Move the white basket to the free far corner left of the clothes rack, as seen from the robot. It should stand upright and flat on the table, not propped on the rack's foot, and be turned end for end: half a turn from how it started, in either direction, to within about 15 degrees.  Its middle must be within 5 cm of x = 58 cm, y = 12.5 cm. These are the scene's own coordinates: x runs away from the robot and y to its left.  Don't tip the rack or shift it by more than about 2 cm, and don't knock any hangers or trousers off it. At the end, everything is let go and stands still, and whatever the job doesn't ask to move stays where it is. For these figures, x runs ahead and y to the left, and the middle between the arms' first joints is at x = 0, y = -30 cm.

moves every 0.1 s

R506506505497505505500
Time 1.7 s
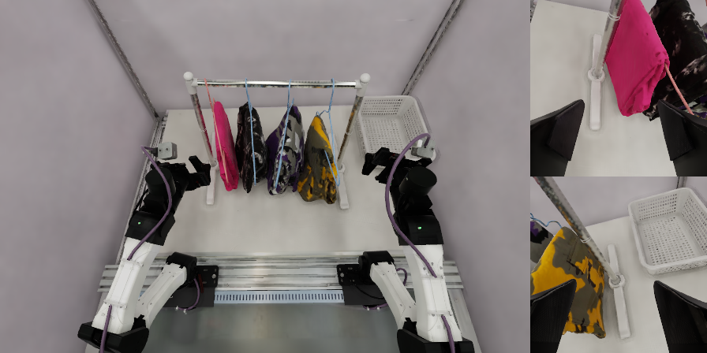C561 R588661357512515598596523484088 L446673359506525597597476501088

R513512510493509510500
R523522518488516517500
R531527522485522523500
R533524523485525527500
R533520522487527528500
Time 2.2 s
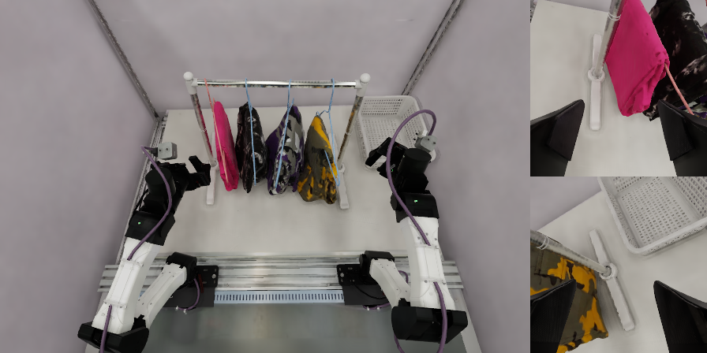C561 R597675365526541588584535459088 L446673359506525597597476501088

R532520521489529528500
R532520520489530528500
R532524521489530528500
R532527520488531528500
R531529519488531527500
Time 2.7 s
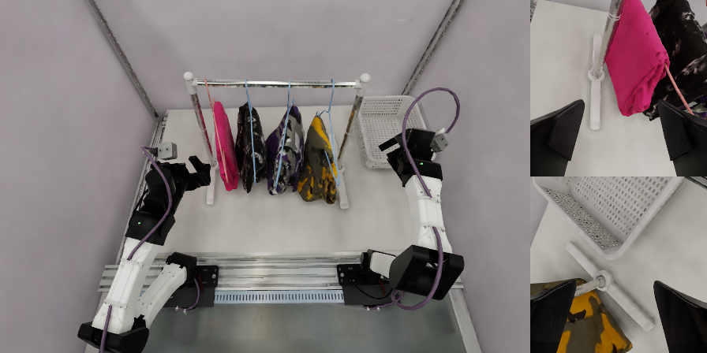C561 R611690374536568564549545425088 L446673359506525597597476501088

R529531519488531527500
R526529518490530525500
R523528516490528524500
R517521512493524521500
R513515510494520518500
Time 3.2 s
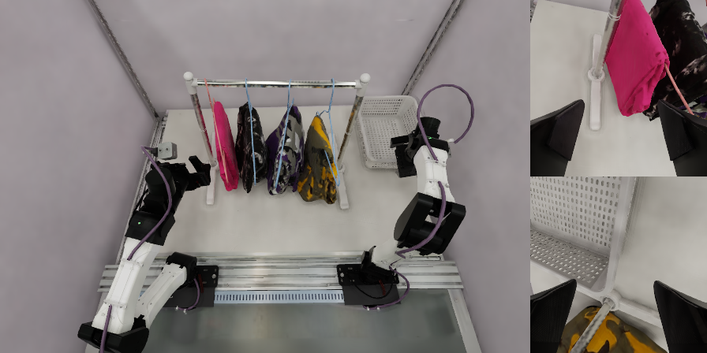C561 R621705380532586539509538408088 L446673359506525597597476501088

R506505505498514512500
R501497502500508507500
R498492500501504503500
R499490501501503502500
R499490501
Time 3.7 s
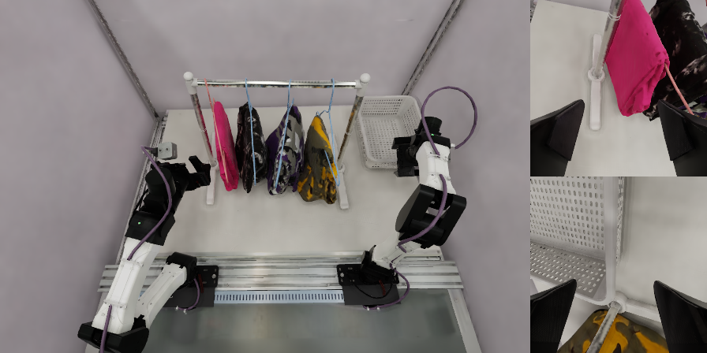C561 R622708380529590534498536407088 L446673359506525597597476501088

R500490501
R500490502
R500490502
R500490502
R500490502
R500490502
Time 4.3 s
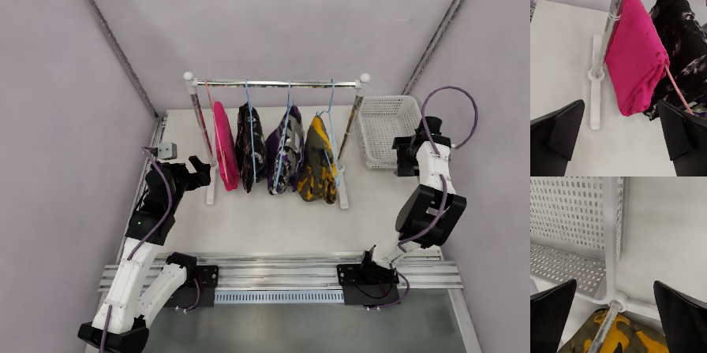C561 R622707380528590534497536407088 L446673359506525597597476501088

R500491502
R500495501
R499498500
hold
hold
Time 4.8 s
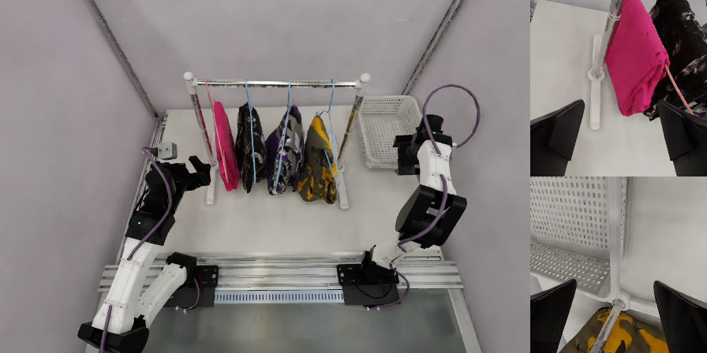C561 R622706381528590534496536407088 L446673359506525597597476501088

hold
R504509504
R507519509
R511536516
R515552521
R515556519
R514552517
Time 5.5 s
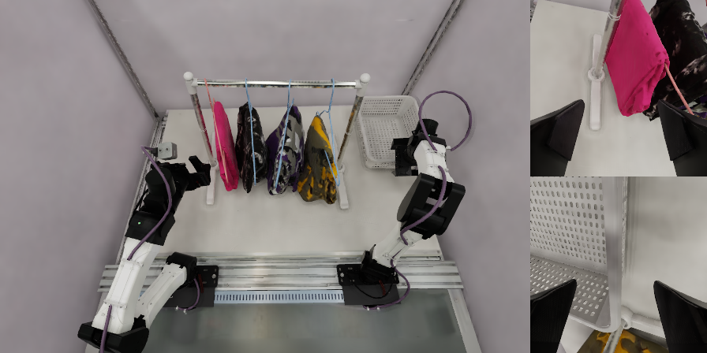C561 R625719386528591532495535406088 L446673359506525597597476501088

R511537514502498499482
R509526513503498498482
R505518507502498498460
R503514502500498498460
R501513498499498499460
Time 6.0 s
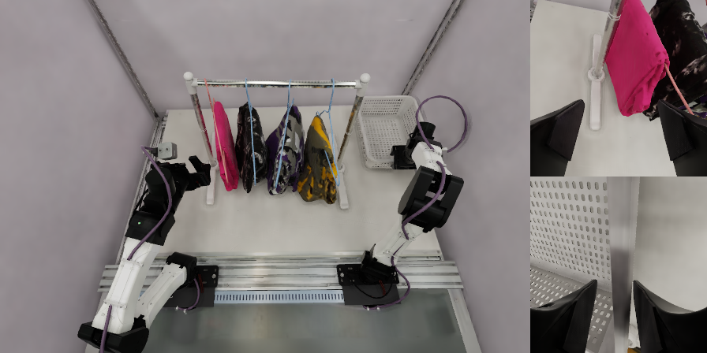C561 R628724390529589535495538408041 L446673359506525597597476501088

R500513496498498499460
R500513495498498499470
R500513495498498499484
R500512496498498500488
R500512496498498500488
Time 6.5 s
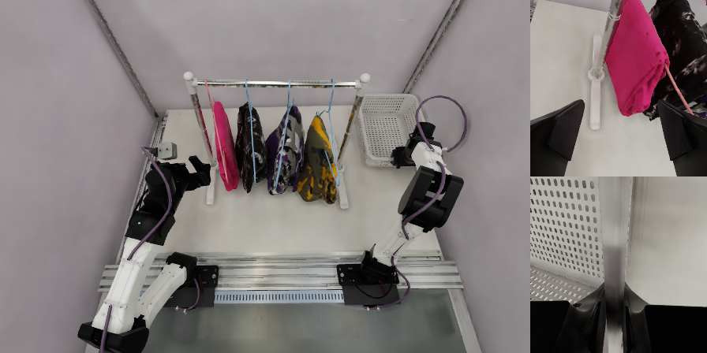C561 R628724391529589535495538408012 L446673359506525597597476501088

R500512496498498500488
R496502495499498499490
R492493494500497498490
R485474496504495496490
R479456497507494493490
R475434499511492490490
R476414506517491487490
R486426509517493489490
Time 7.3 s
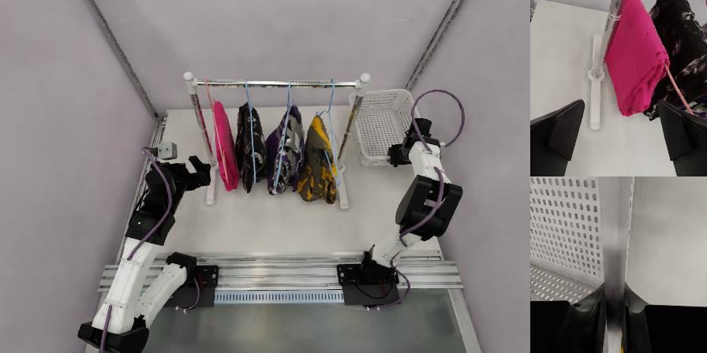C561 R620713388529587540504540409012 L446673359506525597597476501088

R496445510515497491490
R504464510511499493490
R505475510508500495490
R504475511509500495490
R504475512509500495490
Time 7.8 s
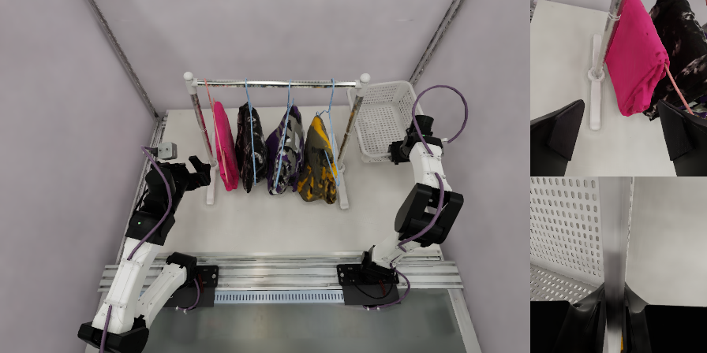C561 R619708387530585542506543410012 L446673359506525597597476501088

R505474513510500495490
R505474513510500495490
R505474513510500495490
R505474513510500495490
R505474513510500495490
R505474513510500495490
R504475513509500495490
R503477511508500496490
R501484508506500497490
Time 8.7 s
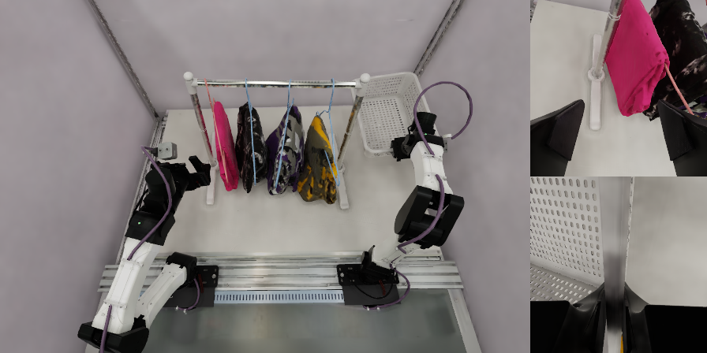C561 R620703389534581548507548413012 L446673359506525597597476501088

R499494504503499499490
R499500502
R498501501
R498501501
R498501501
R498501501
R498501501
R498501502
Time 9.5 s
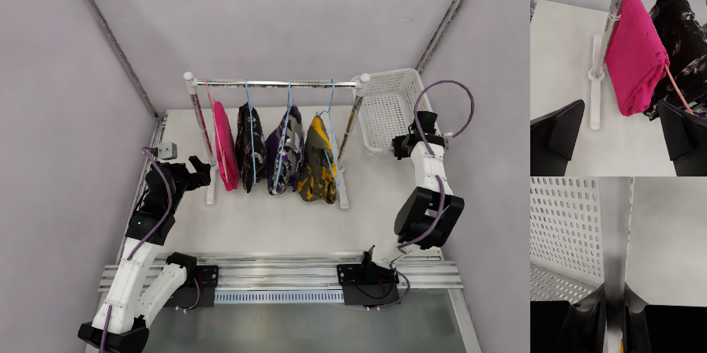C561 R621702390535580549508550413012 L446673359506525597597476501088

R498501501
R498501501
R498502500
R498502500
R496488500503499499490
R494474500505498497490
R493451500510497494490
R494433500514496491490
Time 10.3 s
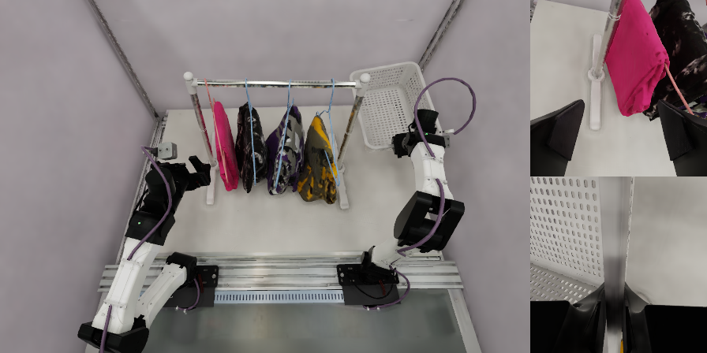C561 R619695391536576554511554417012 L446673359506525597597476501088

R498419498516496489490
R501414496517497488490
R503417492516497488490
R505422490515498488490
R505427488514498488490 L494493500501498500500
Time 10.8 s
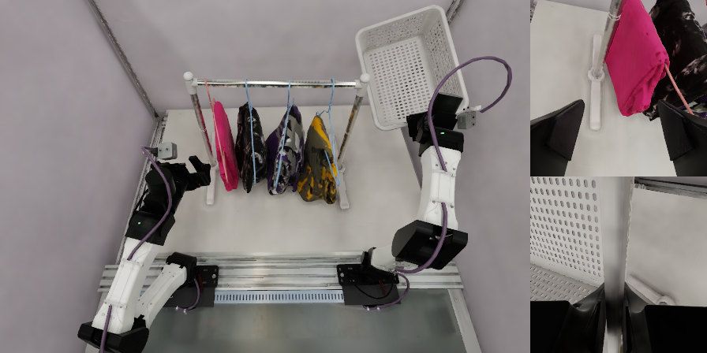C561 R619661389542553574525571435012 L446673359505525597597476501088

R507427487514498488490 L488486500502497500500
R506425486515498488490 L478474498504494501500
R504423485516497487490 L471461497506493501500
R499422483516496486490 L467446494508493502500
R493423482517494485490 L467441491509493503500
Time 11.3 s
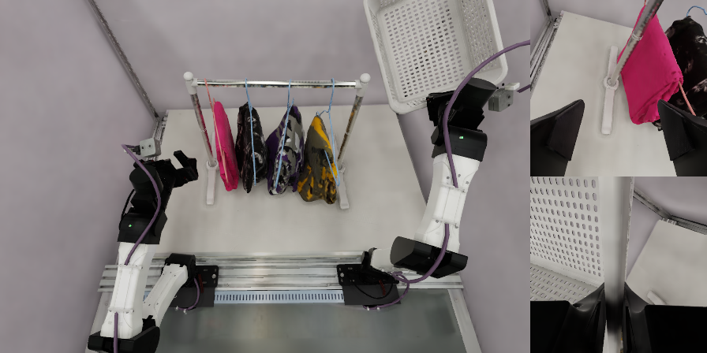C561 R619631383547527584540578452012 L435663359493521598596476512088

R484424481516492484490 L470441488509494504500
R478427480516490482490 L473444487508495504500
R469430480516488480490 L478444487508496505500
R461434479515486479490 L481441488508496505500
R451441480514484477490 L492438491509499505500
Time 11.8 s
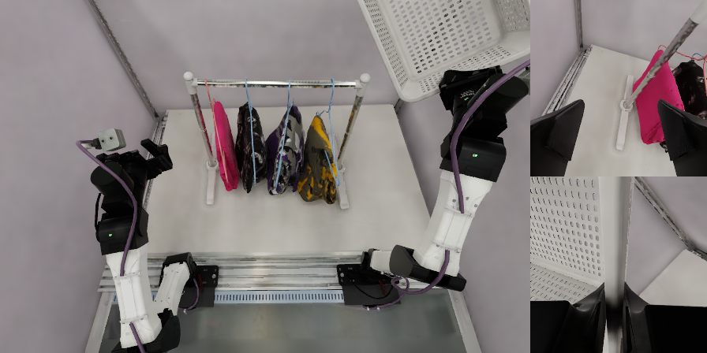C561 R610604373541499591562573473012 L422641354479508598595478522088

R447445481513483476490 L498436493510501506500
R445456483512483476490 L511438492511505506500
R445465485510483476490 L520440491511508507500
R446477490508483475490 L533445488511513508500
R447485493506484475490 L540448486512515508500
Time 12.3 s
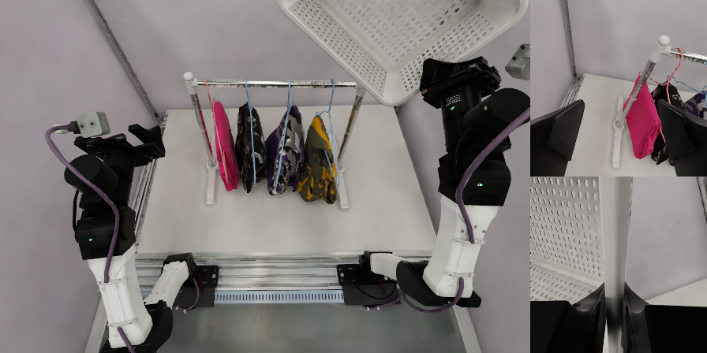C561 R587588363512477597584554502012 L430618351491492599598482508088

R447495498505485475490 L542455487511516508500
R446502502504486475490 L541459488511516507500
R446511506503487474490 L541461489510515507500
R445520510502489474490 L541463491510514507500
R446526514501491475490 L539464490510513506500
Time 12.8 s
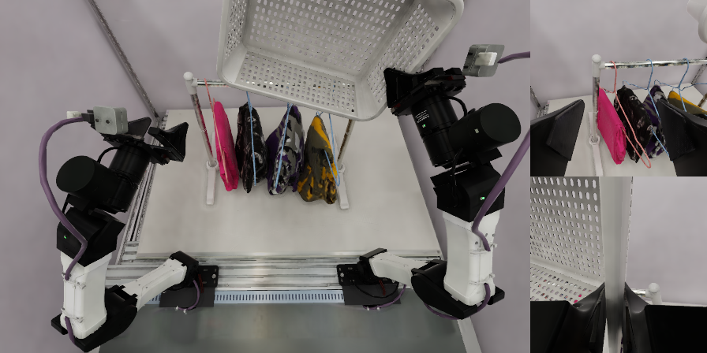C561 R564586356478470593592525530012 L452605346525481595596491473088

R447529515500492476490 L533465490511510505500
R456525515500495479490 L522469492510505503500
R464521515501497483490 L517471492509503501500
R476516517500500489490 L505477495507500500500
R483516520499502493490 L497481498505498499500
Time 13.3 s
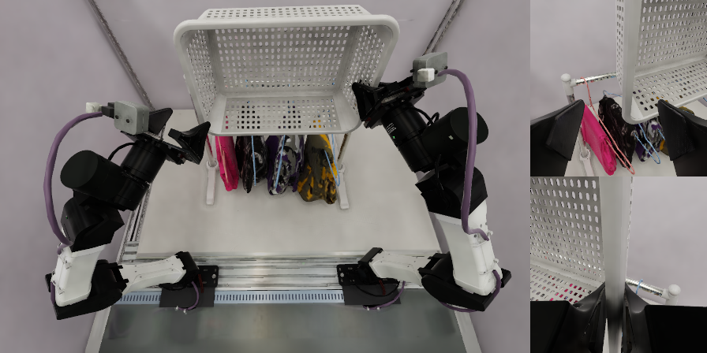C561 R551590355462473589592503540012 L464598343538477590592499461088

R488513520498502497490 L491485500504496498500
R488513520497502499490 L491487500504497498500
R487512518497501499490 L493489500503498498500
R487511518497501500490 L495489499503499498500
R487512518497500500490 L495489498503499497500
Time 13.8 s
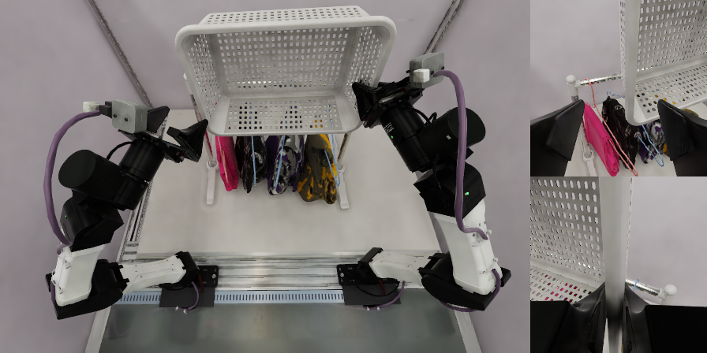C561 R552590355464474589593501538012 L463598343536476590593499463088

R487511517497500500490 L496489498503500498500
R486512517497500500490 L496489498503499498500
R487512517497500500490 L496489498503500498500
R487512517497500500490 L497490498503500498500
R487512517497500500490 L496490498503500497500
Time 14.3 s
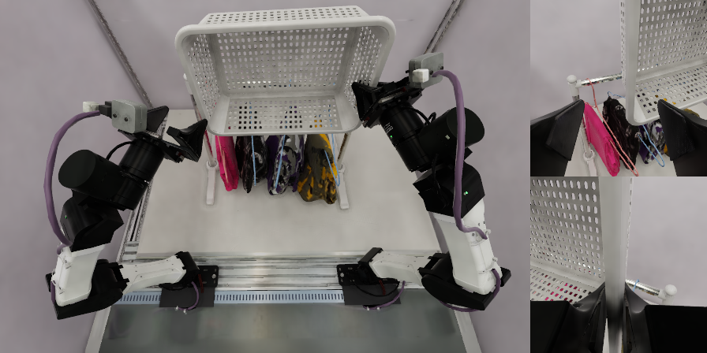C561 R551590356464473589593501538012 L463597343535476591593499464088

R487511517497500500490 L497489497503500497500
R487511516497500500490 L497490498503500497500
R487511516497500500490 L497490498503500498500
R487511516497500500490 L496490498503500498500
R487511516497500500490 L498491497502500498500
R487511516497500500490 L498491497502500498500
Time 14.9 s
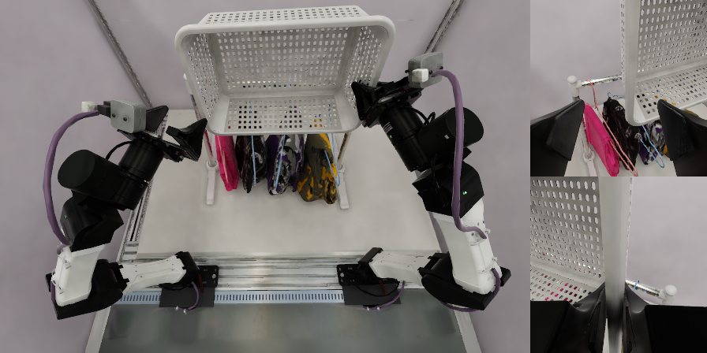C561 R551590356464473589593501538012 L463597343535476591593499464088

R488511515497500500490 L497491498502500498500
R490510512497499500490 L497491498503500498500
R495506507 L497491498503500498500
L498491498503501498500
R501497499 L498491498502501498500
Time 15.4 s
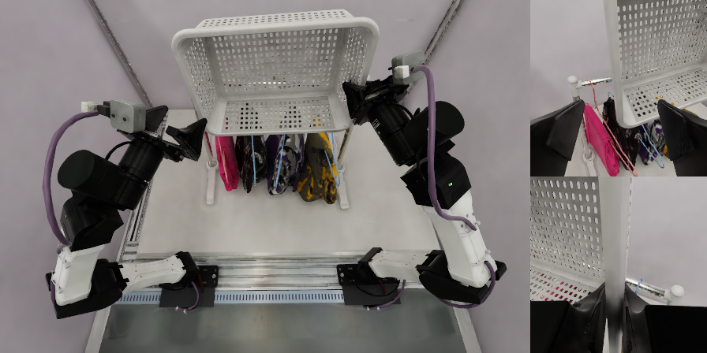C561 R548594360464477590593500537012 L463597343534475591593499464088

R500498499 L498491498
R501497499 L498491497502501498500
R501497499 L499491497502501498500
R501498499 L499492497502501499500
R501498499 L499492497502501498500
R501497499 L501491507502501498500
R501498499 L504489517502501498500
R501498499 L511487531502502498500
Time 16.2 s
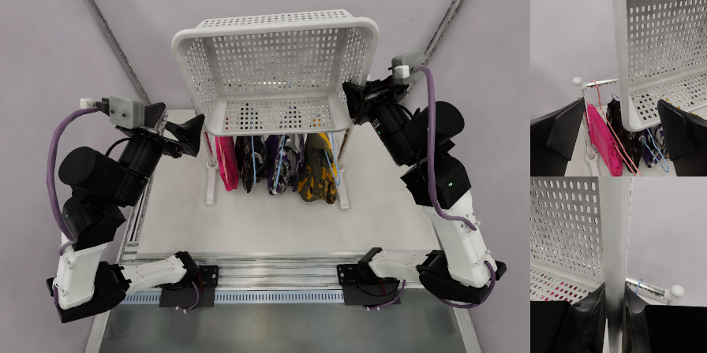C561 R548594360464477590593500537012 L461596347531475592595499468088

R501497499 L521486540502505497500
R501497499 L527487537502508497500
R501497499 L526486531503509496500
R501498499 L519482517504509495482
R501498499 L511478509505507494482
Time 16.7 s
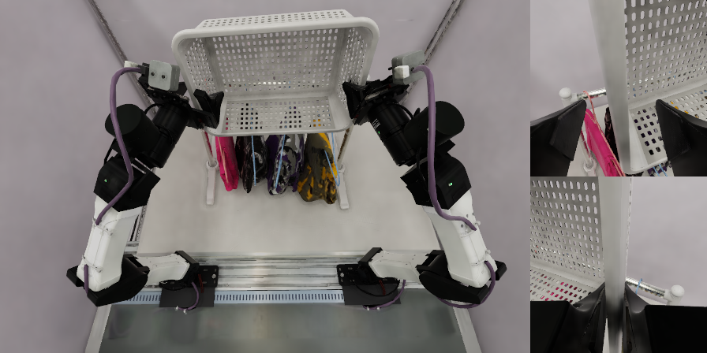C561 R548594360464477590593500537012 L470600365533482593594500466078

R501497499 L502473497507505493460
R501498499 L499473492508504493460
R501497499 L499479492506503495460
R501498499 L499482493505503496460
R501497499 L498483493505502496470
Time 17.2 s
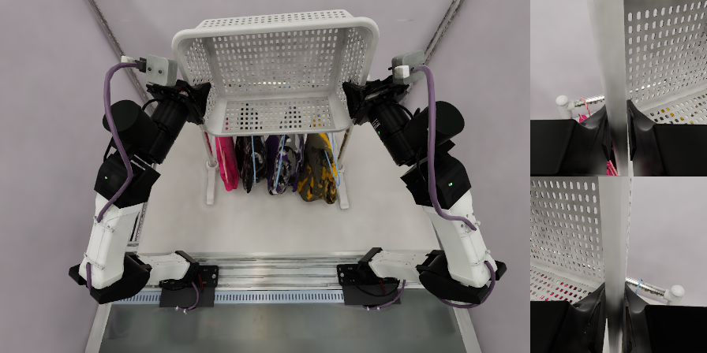C561 R548594360464477590593500538012 L470597365535478591593497464014

R501498499 L498483493505502496484
R501498499 L497485494505501498488
R501498499 L497485494505501498488
R501498499 L497485494505501498488
R501498499500500501540 L497485494505501498490
R501498499500500501540 L497485494505501498490
R501499499499500501540 L497486494505501498490
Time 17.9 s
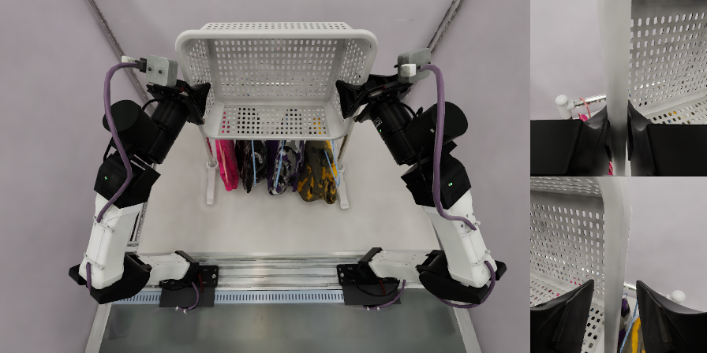C561 R548591360465472589592504538050 L471598365535479591593499464012

R501508500497500497509 L497483494505502496490
R501512501495500495500 L497481494505501494490
R500514501495500494500 L496481494505501494490
R500515501495500494500 L497481494505500494490
R499516501495500493500 L497481494505500494490
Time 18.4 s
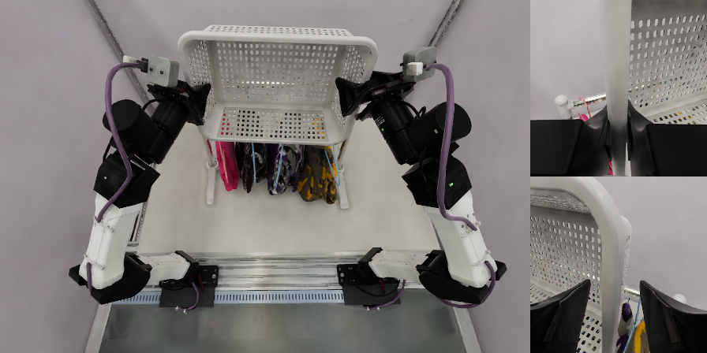C561 R549589359465469589592506538056 L471598365536480591593500463012

R506521486494500493531 L497481494505500494490
R513526471494501493531 L497481494505500494490
R519531457494501493522 L492480495505499492490
R523534451494501492500 L488479495504498491490
R522535462493503489500 L479477496504496488490
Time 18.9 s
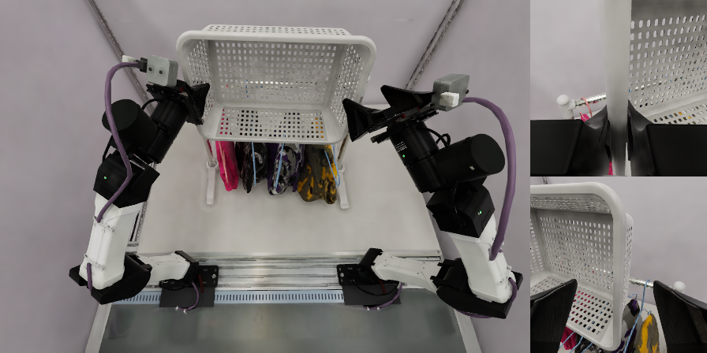C561 R555588343463464586589511543087 L469598366535480591593500464012

R516539476492505486500 L471475496503494484490
R506540495491507483500 L461472496502492480490
R495543509490508480500 L455469494502490476490
R493537514492508480500 L448466491502488473490
R492533512493506481500 L447467491503487471490
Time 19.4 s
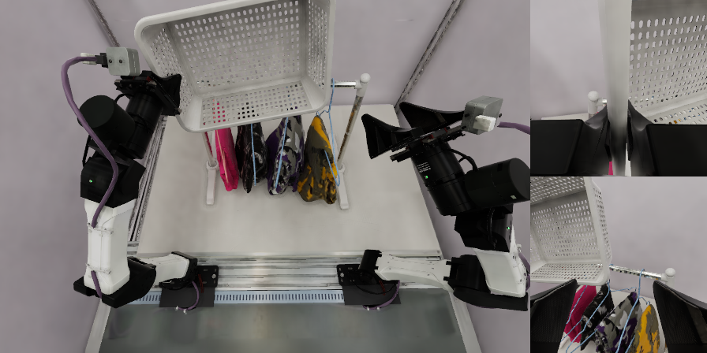C561 R561590336466465587590515541087 L452594368515478596597484481012

R490532510494504482500 L447473492502487470490
R488531510494503482500 L449479494501487470490
R487531509495502482500 L458486497501490472490
R486530508495501482500 L467490499501492475490
R486530508495501482500 L484493499501497481490
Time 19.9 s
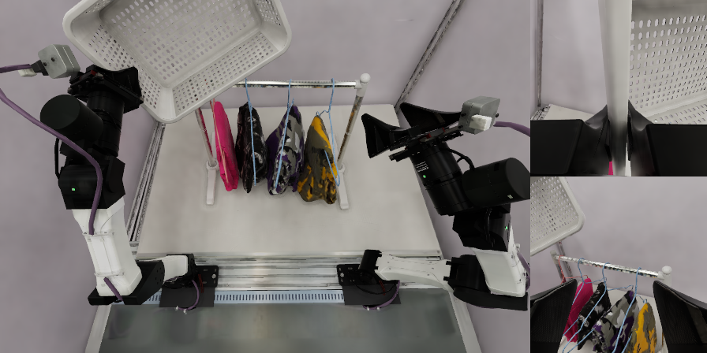C561 R561591337468466588591515539087 L432590368488478597591459502012

R488528507495501483500 L496492498502501487490
R488528507495501483500 L503490496504502491490
R488528507495501483500 L503488494505502494490
R488528507495501483500 L502486494506501495490
R488528507495501483500 L502486494506501495490
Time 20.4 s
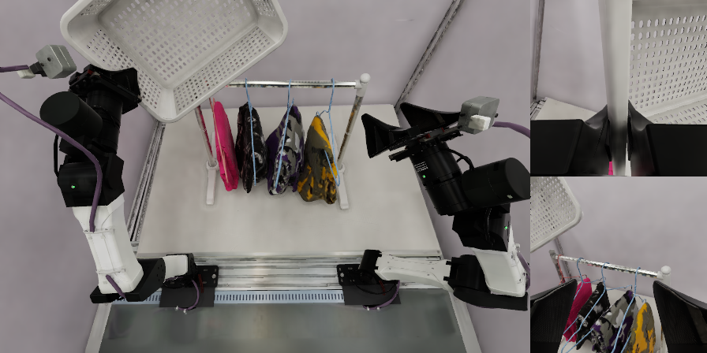C561 R561591337468466588591513538087 L431591369487481597589454503012

R488527507495501484500 L502486494506501495490
R488525506495500485500 L502486494506501495490
R491521504496500489500 L502486494506501495490
R495516502496499492500 L502486494506501495490
R498513500497499494500 L501487494505501496490
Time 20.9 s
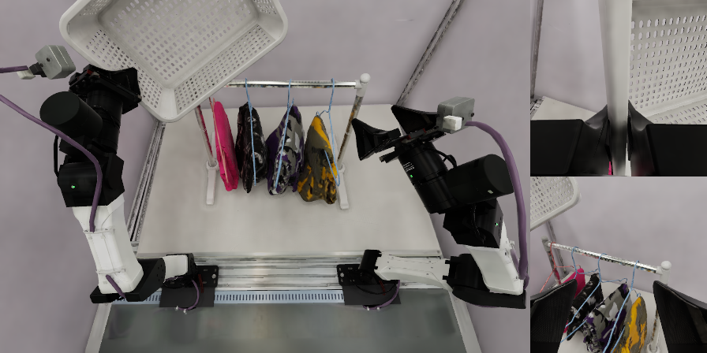C561 R558595339466471590593506537087 L431591369487481597588452503012

R499510499497499495500 L501487494505500497490
R499509499498499495500 L500488494505500498490
R500509499498499495500 L500488494505500499490
R500508499498499496500 L499488494505499500490
R499509499498499496500 L500489494504500500490
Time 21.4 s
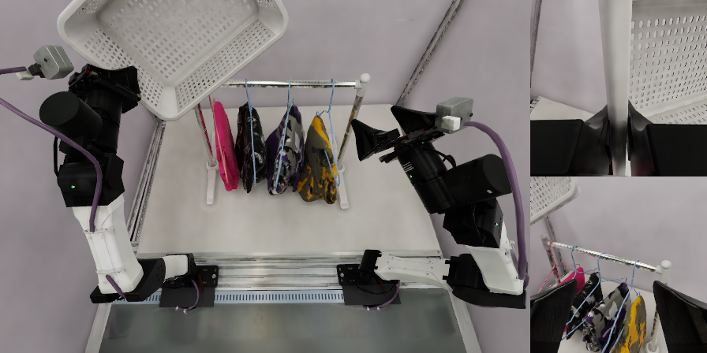C561 R558595339466472590593505537087 L432591369487480597587450502012

R499508499498499496500 L500490494504500500490
R500508499498499496500 L498490494504499500490
R500508499498499496500 L500491494504500500490
R500508499498499496500 L500491494504500500490
R500508499498499496500 L500491494504500501490
R499508499498499496500 L500491495503500501490
R499507499498499496500 L500492496
R499505498499499497500 L500493497
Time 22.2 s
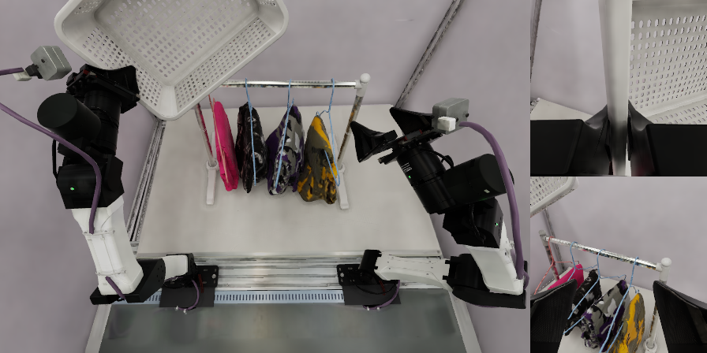C561 R558597339465474590593503537087 L432589368487479597586450501012

R500503499 L500494497
R501502499 L500495498
R501502499 L500496499
R501502499 L490498501501497496490
R500502499 L479501503500494492490
R500502499 L464508508497489486490
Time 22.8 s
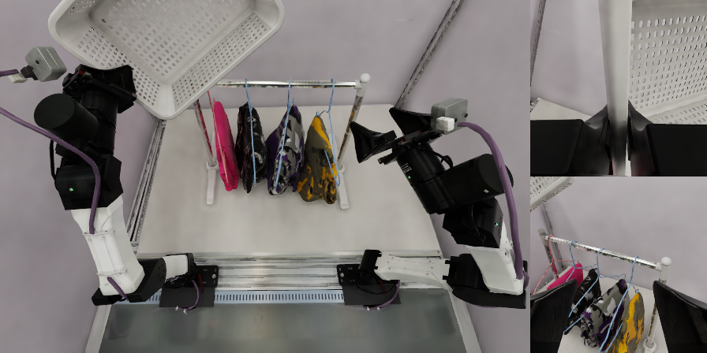C561 R558597339465474590593503537087 L428589368483479596585447503012

R500502498 L454516513495487481490
R500502499 L449529520492486477490
R501502499 L447540525489486475490
R501502499 L448554530486487473490
R501502499 L450566535484488472490
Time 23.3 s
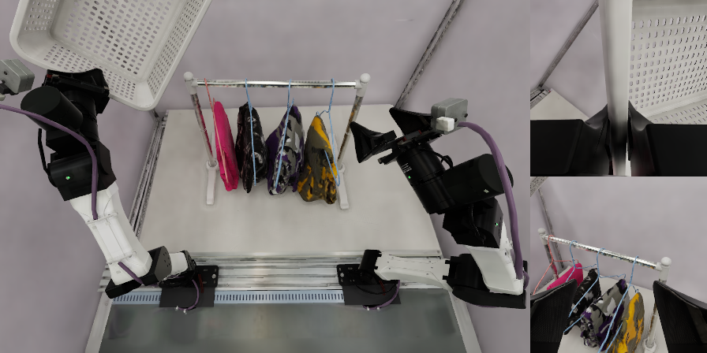C561 R558597339465474590593503537087 L408596373459491591566428523012

R500501498 L455580539481490473490
R500502498 L460587539479490474490
R500501498 L469591536478491476490
R501502499 L475590531479491478490
R501502499 L483591526479492481490
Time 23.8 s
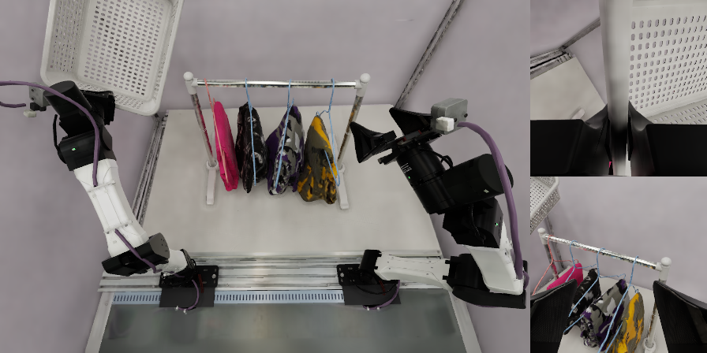C561 R558597339465474590593503537087 L396627386453527584539421547012

R501501499 L488591523479492483490
R500502499 L495591520479493485490
R500502499 L499591518478494486490
R500501499 L504592516478496487490
R501501499 L506592513478496488490
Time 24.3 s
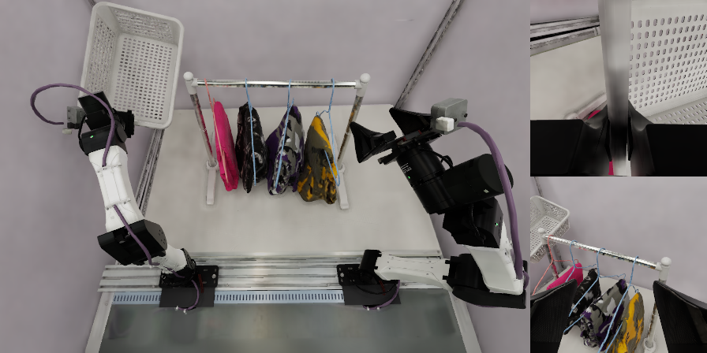C561 R558597339465474590593503537087 L395660394455556570519430568012

R500502499 L506593510478496488490
R501501499 L504593507479496489490
R500501499 L504592505479497490490
R501501499 L503592502480497490490
R500501499 L505584501482498491490
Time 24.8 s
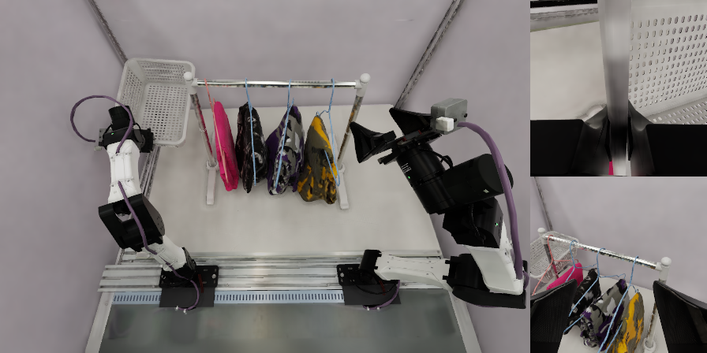C561 R558597339465474590593503537087 L397694396463579550506448585012

L507578500484499492490
R500501498 L509567498486500493490
L511560497488501494490
L509552496490501496490
R501501499 L507547496491502498490
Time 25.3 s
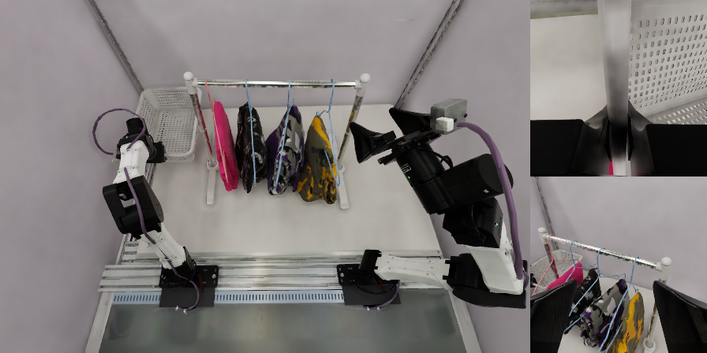C561 R558597339465474590593503537087 L398716396469587537500461592012

R501501499 L505541496492502499490
R501501499 L504537495492502500490
L503533494493502500490
L504531493493502500490
L503528492493502500490
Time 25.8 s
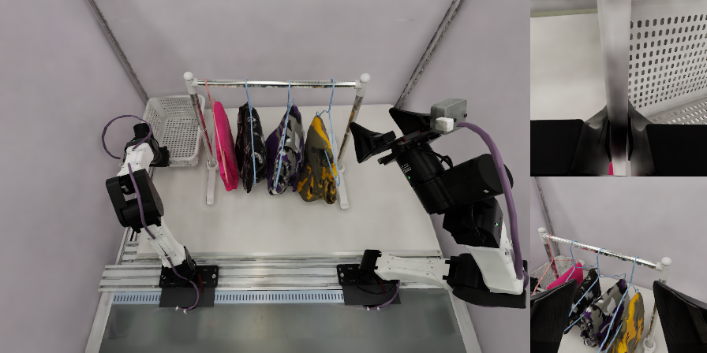C561 R558597339465474590593503537087 L399727398471589534499465593012

L503526491493502500490
L503521490493502501490
L504517489494502501490
L504516487493502501540
L504515487493502500540
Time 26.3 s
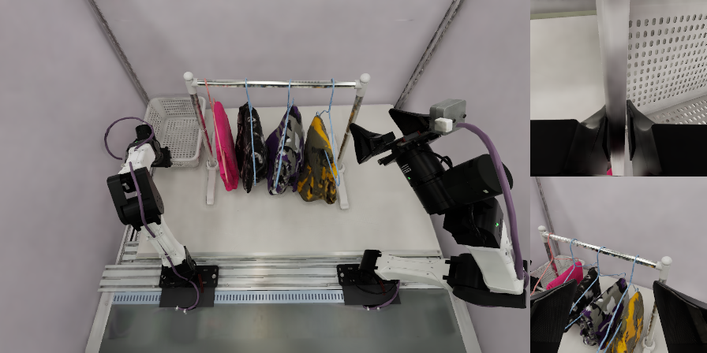C561 R558597339464475590593502538087 L399729400470589535499463593032

L504515486492503500540
L505518480490503500509
L506519478488503499505
L507520477488503499500
L507520475487503499500
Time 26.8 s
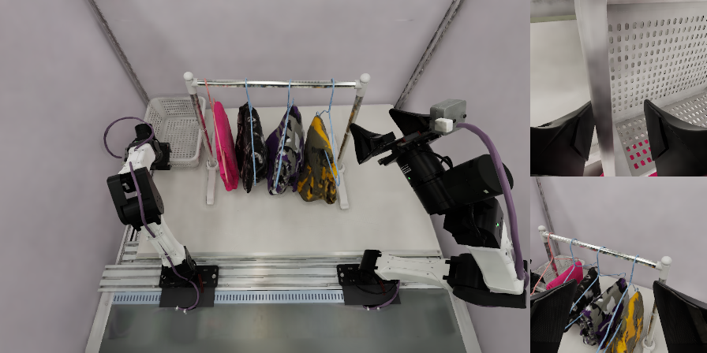C561 R558597339464475590593502538087 L398728402469587538499459591056

L507520475487503499500
L511504469491503499531
L515488464495503499531
L521466456503503499523
L525445453510504499500
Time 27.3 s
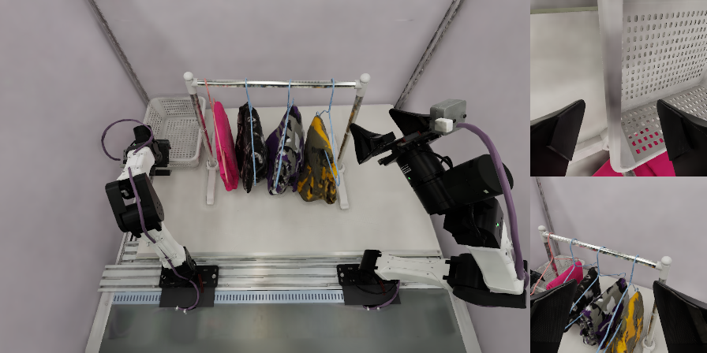C561 R558597339464475590593502538087 L401721397469585543498454589087

L526440455515504500500
L525446460517504500500
L519479469508503499500
L514507477498503498500
L509525485491503498500
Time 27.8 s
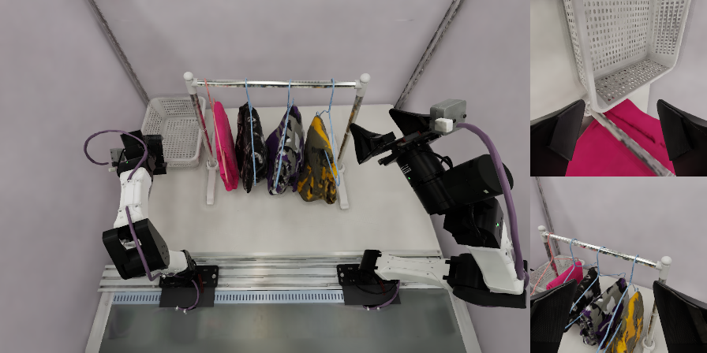C561 R558597339464475590593502538087 L405696390467568565500431572087

L507533485487504498500
L507533485487504498500
L507533485487504498500
L506533484487503499500
L506533484487503499500
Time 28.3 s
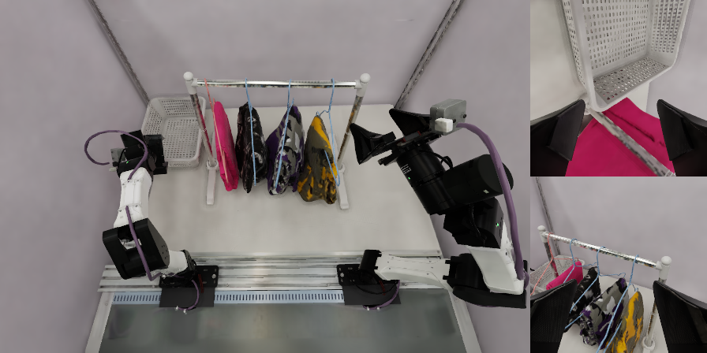C561 R558597339464475590593502537087 L406696390468568566500430572087

L505533484487503499500
L505533484487503499500
L505532484487503499500
L506533484486503499500
L506533484486503499500
L505533484486503499500
L505532484487503499500
L505532484487503499500
L505532483487503499500
L506532484487503499500
L506532484487503499500
L506532484487503499500
L505532483487503499500
L505532483487503499500
L505529484487503499500
L505526486488503499500
L505525486488503499500
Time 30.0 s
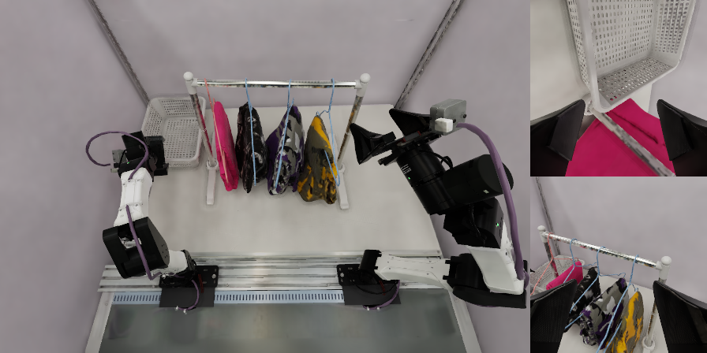C561 R558597339464475590593502537087 L406698390468569565499432573087

L505524486489503499500
L505523485489503500500
L505523485489503500500
L505523485489503500500
L505523485489503500500
L505523485489503500500
L505523485489503500500
L504522486490502500500
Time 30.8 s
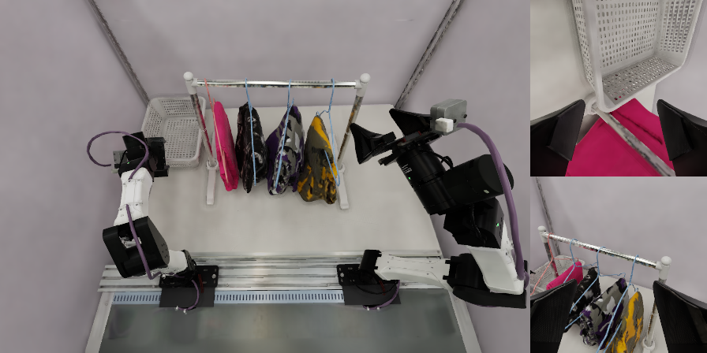C561 R558597339464475590593502537087 L407700388469572563500434575087

L503518489491502499500
L502512493494501499500
L501506496497501500500
L500502497
L500501498
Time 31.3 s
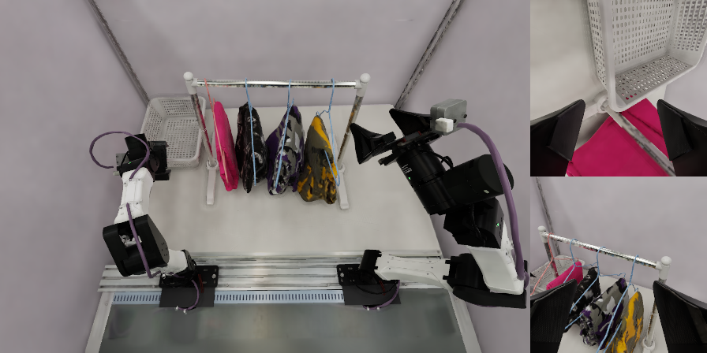C561 R558597339464475590593502537087 L407703386470575559501438579087

L500501498
L500501498
L500501498
L500501498
L500501498
L500501498
L500501498
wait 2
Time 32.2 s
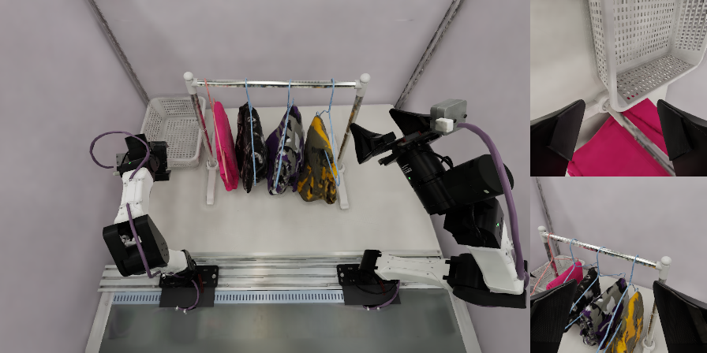C561 R558597339464475590593502537087 L407704386470575559501439579087

hold
hold
hold
hold
hold
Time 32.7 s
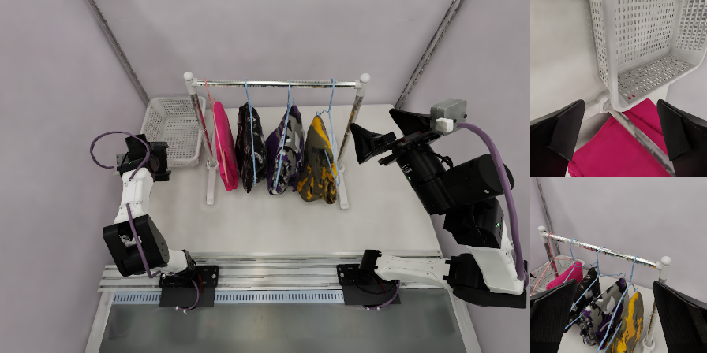C561 R558597339464475590593502537087 L408704386470575558501439579087

hold
hold
hold
hold
hold
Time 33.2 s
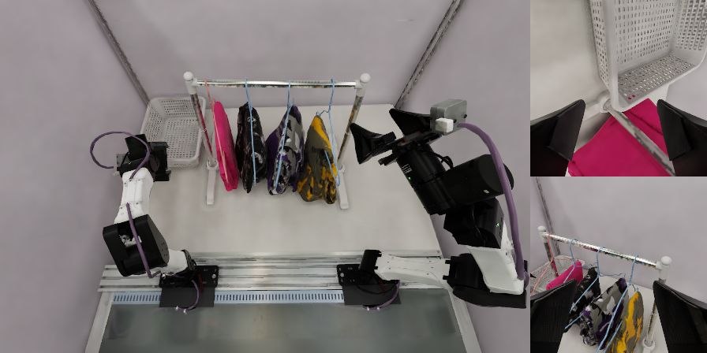C561 R558597339464475590593502537087 L408704386470575558501439579087

done
